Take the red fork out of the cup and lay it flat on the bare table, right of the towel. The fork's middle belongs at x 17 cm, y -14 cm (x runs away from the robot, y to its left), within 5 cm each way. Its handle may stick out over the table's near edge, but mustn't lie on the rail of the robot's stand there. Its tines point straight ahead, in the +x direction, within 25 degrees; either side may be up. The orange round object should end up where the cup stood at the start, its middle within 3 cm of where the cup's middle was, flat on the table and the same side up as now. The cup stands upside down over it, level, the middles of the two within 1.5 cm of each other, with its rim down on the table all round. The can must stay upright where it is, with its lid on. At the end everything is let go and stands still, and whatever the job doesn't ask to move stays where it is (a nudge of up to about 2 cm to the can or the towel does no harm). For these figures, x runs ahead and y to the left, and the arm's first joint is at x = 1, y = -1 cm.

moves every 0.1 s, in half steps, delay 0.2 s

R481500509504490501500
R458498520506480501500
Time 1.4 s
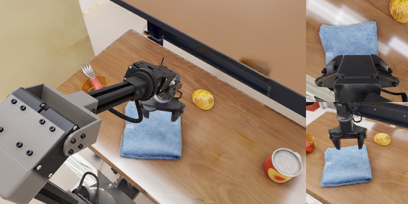C557 R502629324499599512401497515051

R432496535510464503492
R410492554516448502492
R398490568520442499489
R391490575522440501493
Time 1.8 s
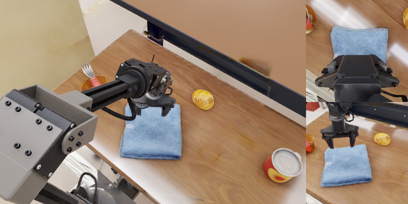C557 R490628331493598518401494490042

R388498569518442502492
R394504565518448502495
R408522549510462501500
R424532536506474501500
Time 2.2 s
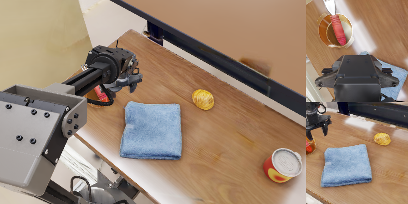C557 R474627343485595527409498458033

R447526525502482502500
R462520515500488500500
R475510509502492500500
R484504504
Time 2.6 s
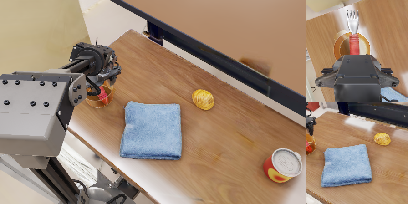C557 R465631348481594528415499447033

R488502504
R490502503
R490502503
R490502503
R490502501
R490502501
R490502501
R490502503
R490502503
R492502501
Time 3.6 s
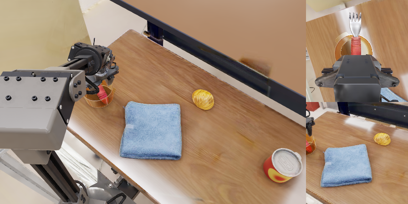C557 R464632349481594528416499446033

R494500501
R494500501
R492500503
R494500503
R494502501
R494500503
R492500503
R492500501
R494500501
R491512505
R487526508
R485536508
R485540510
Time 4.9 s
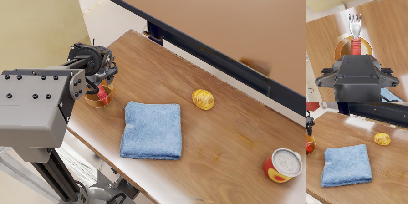C557 R463634350481594529416499446033

R487536508
R487528506
R489520506
R490518503
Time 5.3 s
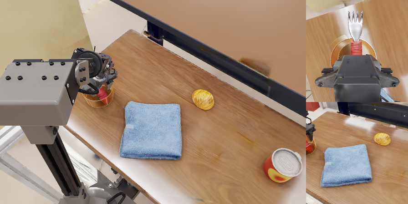C557 R462640351481594528416499446033

R493510505
R492504501
R492502501500498500467
R494502503500498500467
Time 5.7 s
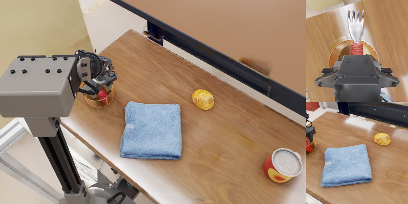C557 R461642352480594528416498446033

R492500501500500500476
R494502501500500500477
R494500501502498500477
R492476501
R492452501500498500490
R491430505
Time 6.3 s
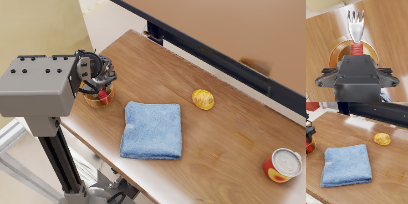C557 R461642352480594527416498446024

R489414511
R489430510
R491452507
R492476503
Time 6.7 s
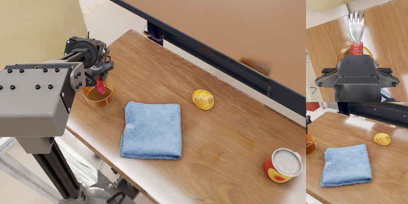C557 R460629353480594527416498446024

R494488503
R494494499
R494494499
R494496499
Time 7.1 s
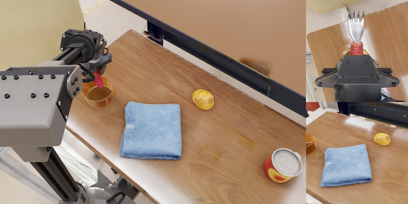C557 R460626353480594527416498445024

R494496501
R496496499
R494496499
R494496501
R494496499
R494496499
R494496499
R494496499
R496496499
R515502478494508499490
R535506457490518497490
R561502429486532498490
R581496411484542500490
R594492399484548500490
R599490394484554498490
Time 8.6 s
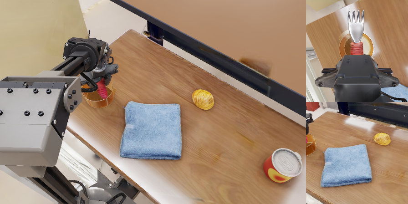C557 R468627341484596521408493461024

R598492390482556498490
R596494390482556500490
R594500387482556500490
R592504385482554498490
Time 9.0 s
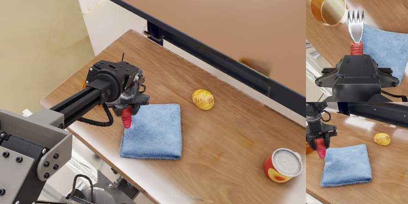C557 R487625320490599512401490496024

R585514380480554501490
R579522377478558503490
R580524376480558499490
R585524380481558494490
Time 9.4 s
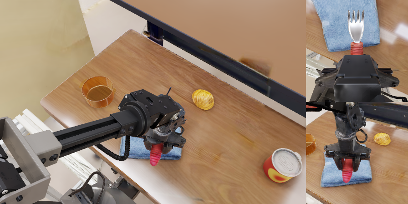C557 R504627297494600503406493533024

R556548402486548500490
R526572422489538506490
R502572457493518507490
R492564485497506506490
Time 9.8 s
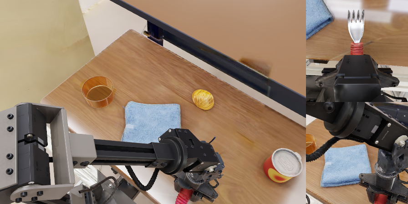C557 R517636278495600494420500560024

R492546499
R492532499
R496516499498498502514
R496506499498498500510
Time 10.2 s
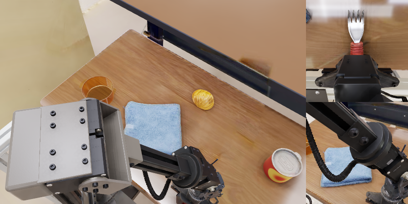C557 R516645277492599493422498563024

R498502498498498500507
R498502498
R496504499
R496504501
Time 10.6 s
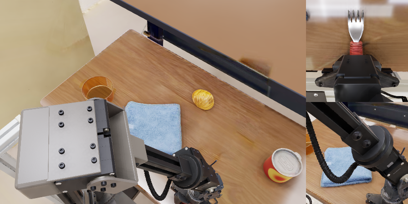C557 R516646276492599493422498563033

R496504499
R496504499
R496504499
R496502499
R496502499
R496504499
R498504498
R496504499
R496504501
R496504499
R498502498
R496502499
R496504499
R496504499
R496504499
R504476501500500498500
R510446503501502496500
R498416518501490496500
R489396536503478496500
R455430569504448499500
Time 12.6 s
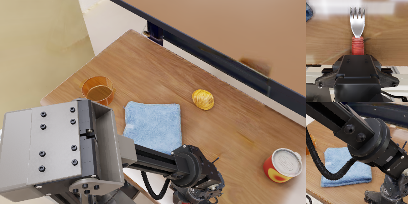C557 R515638276489599492422497563033

R426472597502424502500
R420492611503410504500
R426496615503406504500
R428496608501406506500
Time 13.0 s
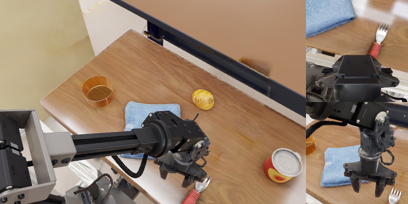C557 R505628292493599490403495524033

R425496603501406506500
R424500597501408506500
R426502595501408506500
R424502593499408506500
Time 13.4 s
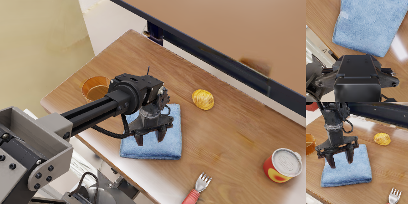C557 R493627312497599490408493461033

R424502593499410506500
R420504595501412506495
R418504598501412504495
R416506600499414504500
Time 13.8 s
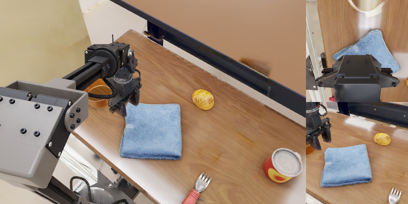C557 R480626332500600490450492414031

R415508602498418502500
R425520587498440502500
R435532571498462502500
R456534546498482500500
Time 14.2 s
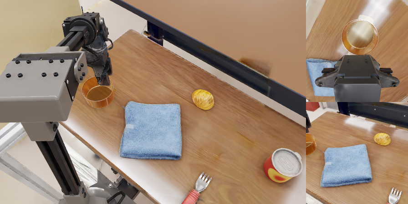C557 R466627353502600492502492400029

R470530530502496500500
R482518515
R489506506
R492504501
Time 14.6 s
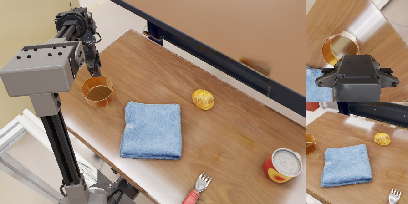C557 R461632360502600492510492401029

R492502501
R492502501
R492502501
R492502501
R494504501
R492502501
R492502501
R492502501
R492502501
R492502501
R493518493498500500500
R496538486494500499500
R494542489
R495544491
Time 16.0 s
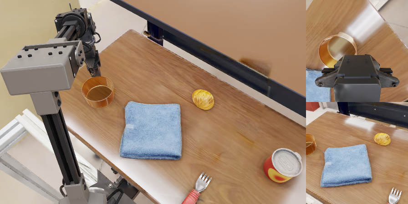C557 R461635360502600492510492401029

R493532493
R495524493
R493514495500500500471
R494508497500500500471
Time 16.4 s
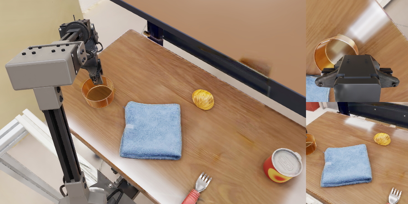C557 R461640359502600491510491401029

R494506497498500500486
R494504497
R494504497
R494506497
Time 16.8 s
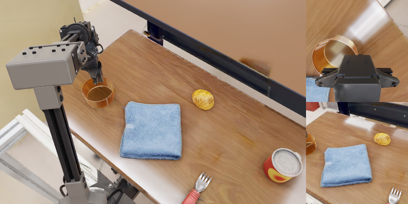C557 R461640359502600491510491401005

R492482503502500500496
R493460507504500499496
R494454503
R497448504
R498460502
R498472502
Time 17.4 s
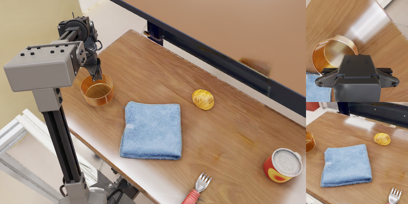C557 R461635359502599490510490401005

R498484502
R496492503
R498494500
R498494500
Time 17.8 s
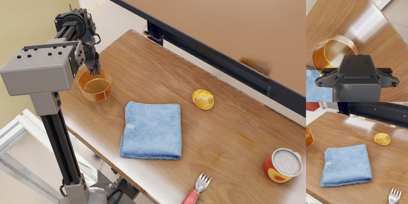C557 R461632359502600491510491401005

R498494500
R498494500
R498496500
R496496501
R498496500
R498494500
R498496498
R498496500
R498494500
R504500501510504501496
R510504503520506501496
R511488507539504503496
R510474513551504503496
R514464516553504503496
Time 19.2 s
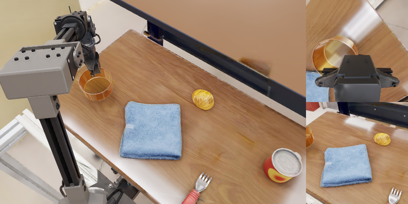C557 R461631362500599512510512401005

R516464516555504503496
R516468516555506503496
R516472514553504503496
R516478514553504503496
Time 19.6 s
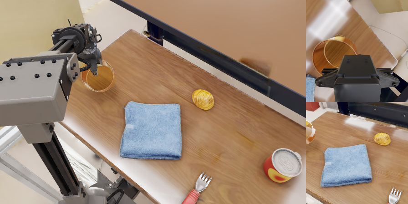C557 R463626366498589546507546411005

R516482514553504503496
R518494512551504501496
R520506512549506502496
R517512510549504502496
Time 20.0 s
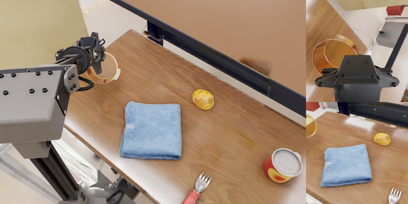C557 R465622370498563578504578437005

R513518510549502504496
R513526508543502502496
R513528508538502501496
R511530511524502501496
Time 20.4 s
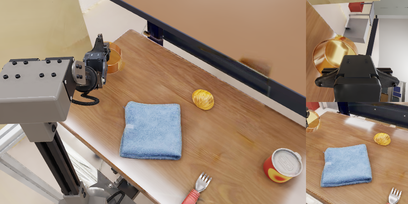C557 R468621374499527596503596473005

R508530515510502501496
R505524509
R503518506
R500512502500500502522
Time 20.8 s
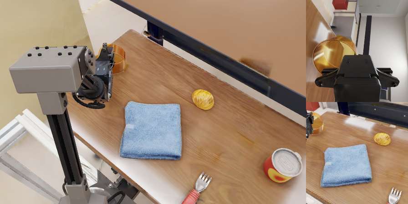C557 R469626376500516599503599484005

R500506500500498502522
R500506498500498502515
hold
hold
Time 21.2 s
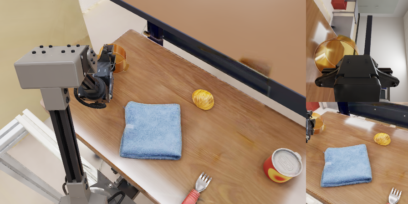C557 R470627376500515599503599485025

hold
hold
hold
hold
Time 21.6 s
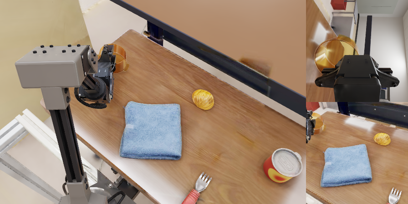C557 R469627376500515599502599485025

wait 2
R499496478
R500492456498500500500
R504472453494502499500
R507450461492504499500
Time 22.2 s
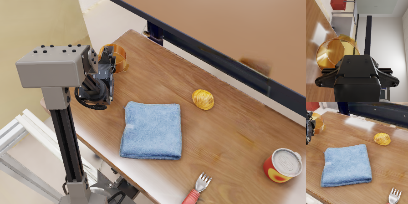C557 R470628372500516599502599484025

R542444484468514500525
R577450502444524501525
R599446503440530504513
R600452497437532508500
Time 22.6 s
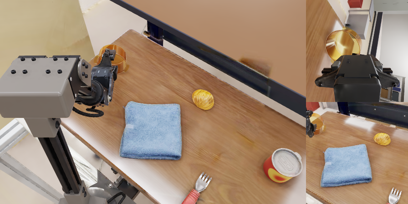C557 R477624367507545589499589455049

R599480487431530513500
R597500485430530517500
R592506482435536525500
R588516476437544530500
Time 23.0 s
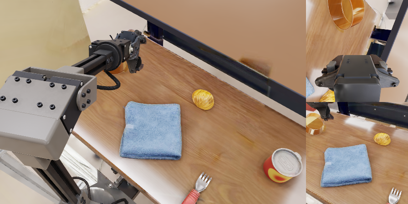C557 R498619363516587546475549416050

R587516470440546532500
R589516468440546532500
R599528459465556523500
R612540449487566510500
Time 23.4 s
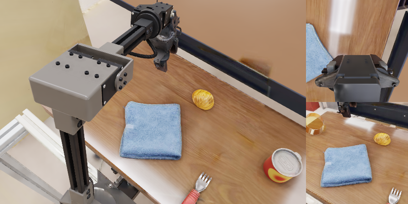C557 R515622357504600502442504419050

R591552444495552507500
R564564449499536506500
R535550471503520506500
R514538482501508508500
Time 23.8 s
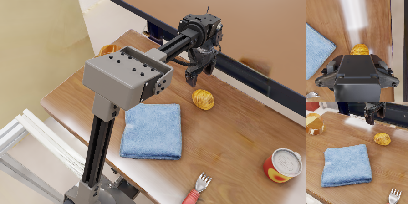C557 R531630348501600498419500441050

R503518494
R498506498
R496500501
R494500503
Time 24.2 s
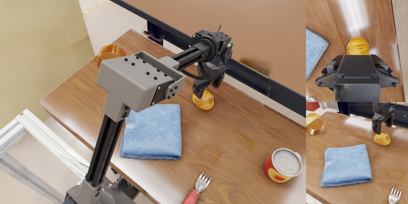C557 R533635346498600498417498445050

R494500503
R496500503
R496500503
R496500503
R496502501
R496502501
hold
R496500503
hold
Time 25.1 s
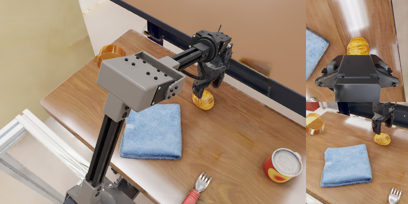C557 R533635346498600498417497445050

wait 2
R498514500
R498528500500498500500
R496538501
R492542501
R492532501
R494520501
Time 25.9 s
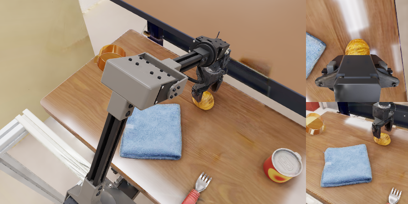C557 R533642346498600499417498445050

R494518503
R494518503
R494514501500498500495
R492512499500498500495
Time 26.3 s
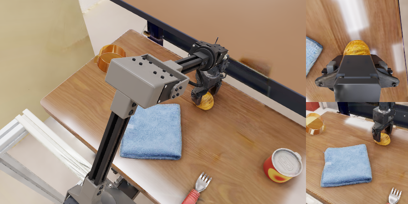C557 R534644346499600500417499445050

R494512499498498502495
R494512499498498502509
R494512499
R492510501
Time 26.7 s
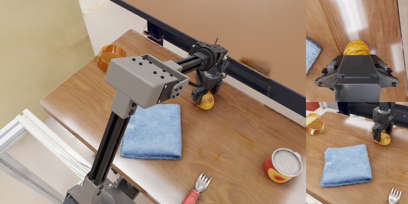C557 R534644346499600500417499445049

R492512499
R492512499
R492512499
R494512499
R494510499
R492512499
R494512499
R492510499
R492512499
R492512499
R492512499
R494512499
R492510499
R494510499
R494510499
R496510499
R494510499
R494512497
R496510499
R494510499
R494510499
R498488502500500500500
R505464505502500498500
R504446501
R506432499
R508436501503502496500
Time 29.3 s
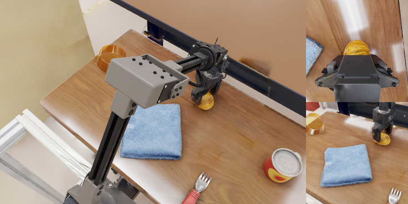C557 R532643345496600497417495444049

R506446503503502496500
R506468501
R506480503
R504484501
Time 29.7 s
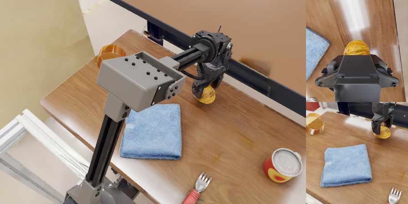C557 R533635346497600498417497444049

R504486499
R504486499
R504486499
R506484499
R504486499
R506486499
R504486499
R504486499
R504486499
R506486499
R478484501499492496500
R452480504499484496500
R414478507499468496500
R385480513499454494500
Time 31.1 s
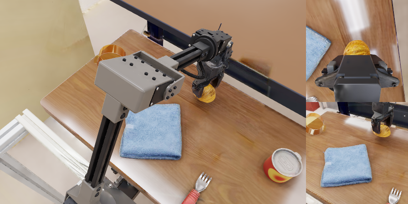C557 R531633344497600498418497443049

R367480516501446494500
R363480514501442496500
R364484512501440496500
R362488510501440496500
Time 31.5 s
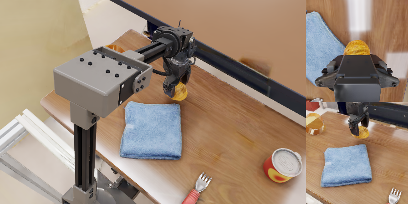C557 R507632346499600497441497420049

R360488510504438499500
R356490511504438501500
R362502508502440502500
R364510508501438504500
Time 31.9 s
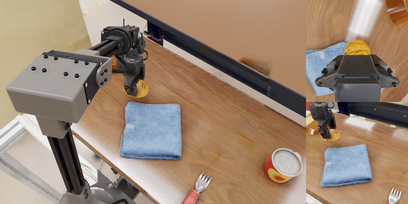C557 R478632348501600497483497402049

R404530503498456502500
R441548500500474500500
R471548498498488500500
R489538495
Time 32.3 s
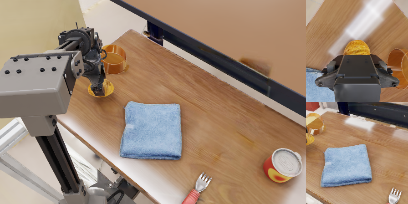C557 R463637350500600499507499400049

R494518499
R494502499
R494496499
R494496501
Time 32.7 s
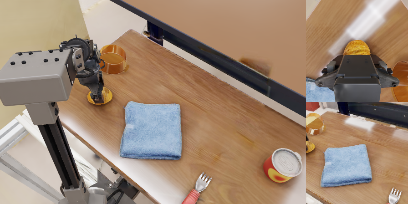C557 R462642349500600497509497400049

R494496501
R494496501
R494496503
R492496501
R494496501
R494496501
R494496501
R494496501
R494494503
R494500501502498500490
R494504501
R494502501502498500504
R494500501
R492498501
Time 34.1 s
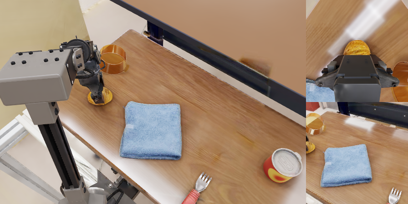C557 R462643349500600498509498400048

R492498501
R494498501
R494498501
R496494503501498490500
R499490504501500478500
R497488506505498465500
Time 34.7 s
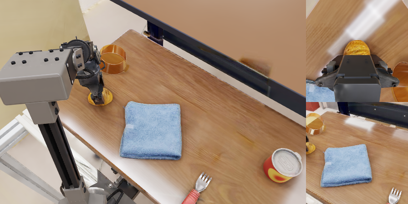C557 R463643349502600498509498400050

R493490509507496459500
R489488510507494459500
R491490505506494457500
R487480506505496477500
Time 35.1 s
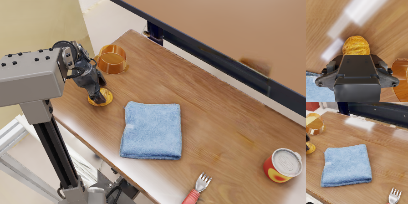C557 R464642349530596500507498400050

R483470506504496497500
R492460513503500526500
R498454514502502548500
R508448515504504546500
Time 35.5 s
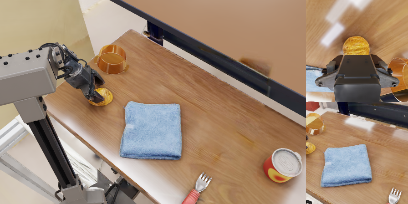C557 R461640349533595498512494401050

R517452510501508540500
R511464505499506526500
R509472505502504516500
R503482506503502508500
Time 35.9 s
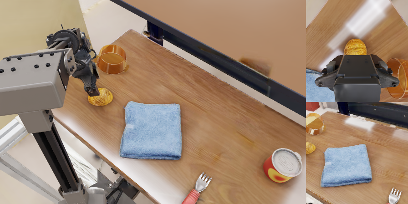C557 R461634350503600497510497401050

R503486506
R503486504
R503488504
R502488502
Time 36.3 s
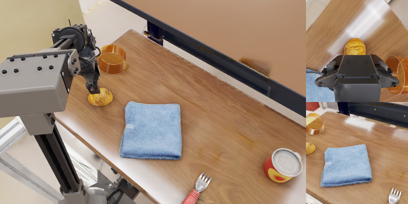C557 R461633350500600497510497401050

R501488504
R501488504
R502488502
R501488504
R502488502
R503488504
R501488504
R502488502
R503488504
R502488502
R503488504
R501488504
R502488502
R502470502
R502452502
R512434529500504500500
R521426552496506499500
R532452587496508499500
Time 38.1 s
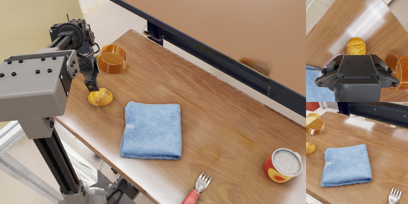C557 R461625351500600495510495401050

R542484605492510497500
R541506595490510497500
R537514580492510497500
R524526543496506497500
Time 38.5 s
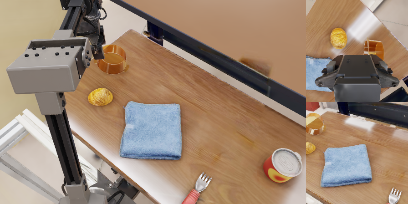C557 R467618370499600491504491400050

R512536517
R506520503
R506504499
R504496499
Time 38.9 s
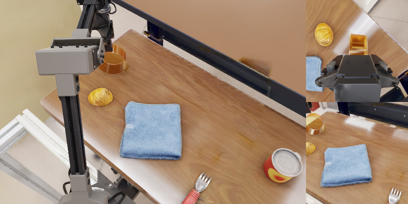C557 R469624376499599489502489401050

R506494501
R506494501
R506494499
R506494501
R506494501
R506494501
R506494501
R506494501
R506492501
R506494501
R502506500500500498500
R498516500500498498500
R499522496
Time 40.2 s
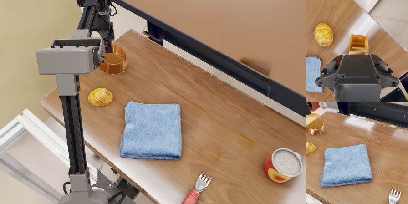C557 R469624376499599489502489401050

R499518496
R500514498
R498514498
R498514498
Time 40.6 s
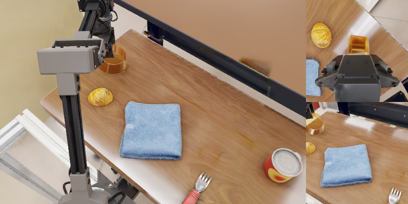C557 R469629375499599489502489401050

R500512498
R500504500
hold
R500498500502498498460
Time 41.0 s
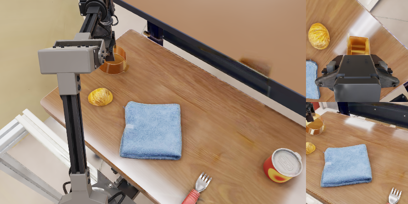C557 R469632375499599488501488401050

R500496500502498498460
R500494500502498498460
R500494500502498498460
R500494500500498498460
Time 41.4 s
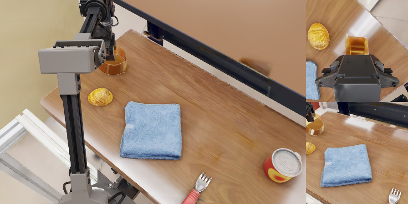C557 R469632375499599489501489401040

R499464504503500496490
R497434506505502495490
R497436504505504495490
R501444506507504495490
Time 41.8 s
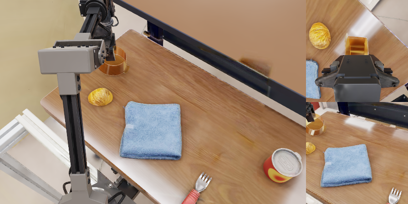C557 R470630375500599486502486401040

R500464502503502496490
R498480502
R498484502
R498486500
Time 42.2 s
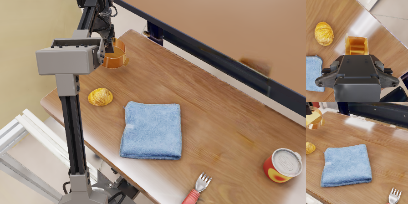C557 R470624375501599488500488401040

R498486500
R500488500
R498486500
R498486500
R498488500
R498486500
R498488500
R498486500
R500486500
R497490492512500496490
R494496483522498497490
R487484465540496499490
R482476454554494499490
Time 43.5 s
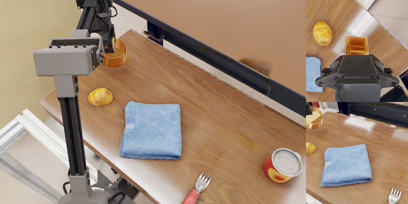C557 R470625374501600495500495400040

R476466443563492500490
R478468442567492501490
R480478438567492503490
R480484438567492503490
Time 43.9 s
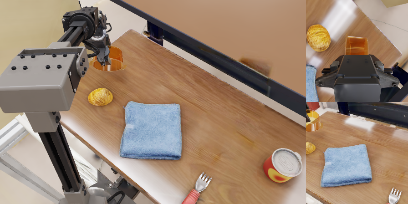C557 R467624365501592538504538408040

R480494438563492504490
R482498442561492504490
R483510450549492504490
R486520455537492505490
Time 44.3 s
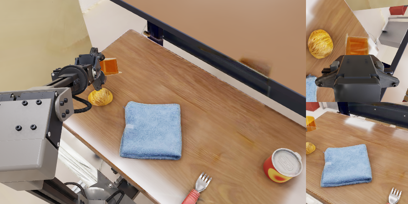C557 R465623354497563577505577437040

R485522466521494505490
R488520471507496507490
R490506485505496505490
R491500495
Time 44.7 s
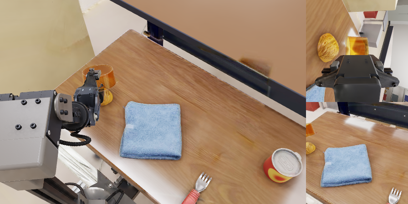C557 R464626347494546588504589454040

R492498501
R492498501
R492496503
R492496501
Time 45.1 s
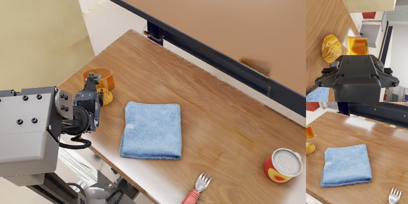C557 R464627346493546588504589454040

R492496501
R492496503
R492496503
R492496501
R492494501
R492496501
R492496501
R492502515502498502490
R490510528506500499490
R489522522
R489530511
R491526505
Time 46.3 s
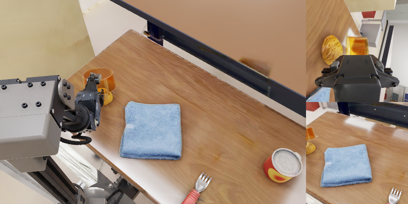C557 R463630349494545589503589455040

R493518505
R493504505
R493498505
R493494505
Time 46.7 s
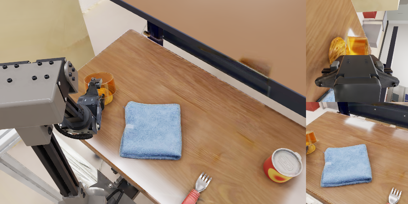C557 R463635349494546589504589454040

R493494507
R493494507
R493494505
R493492507
R493492505
R493494505
R493494505
R493494505
R493494505
R493494505
R493494505502496502514
R493494505502496502511
R493492507502498502509
R493494507
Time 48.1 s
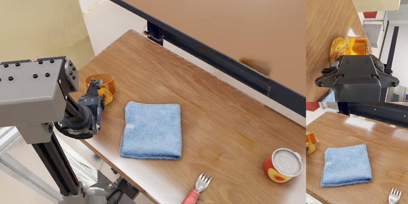C557 R463635349494546589504589454049

R495494505
R493492505
R497504490
R499514478498498500500
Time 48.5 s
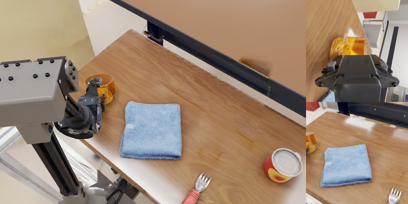C557 R463634349494545589504589455050

R499516474
R497512476
R495498478
R497488478504498501500
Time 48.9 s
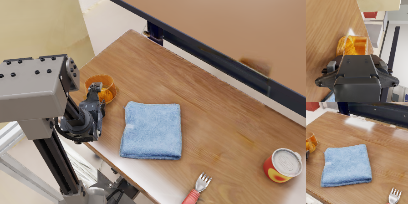C557 R463637344494546588504589454050

R497482474502498502500
R496480470
R500458482500498500500
R499444492
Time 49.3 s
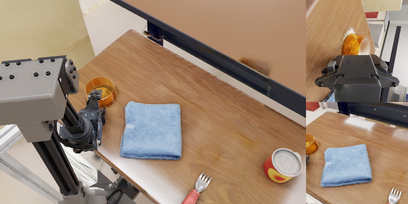C557 R464636339494546588504589454050

R499420506510500503500
R497416510512498500500
R495428509512498500500
R497446504510498501500
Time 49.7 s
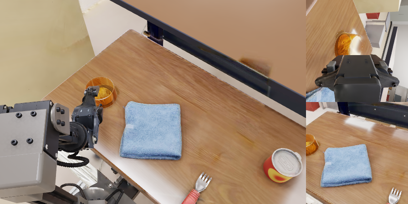C557 R464626337493549587504587451050

R497468504
R499480504
R499490504
R499492504
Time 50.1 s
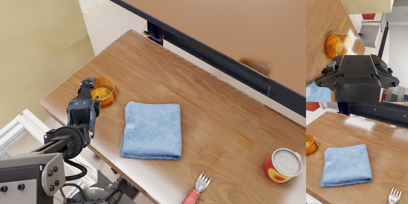C557 R463620337493546588504589454050

R499492504
R499492504
R501492504
R499492504
R499492504
R499492504
R499492504
R498492502
R499492504
R499492504
R499492504
R499492504
R499492504
R499492504
R499492504
R499492504
R500494502
R500494502
R500494502
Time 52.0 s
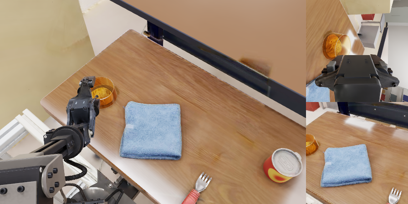C557 R463620338492546589505589454050

done
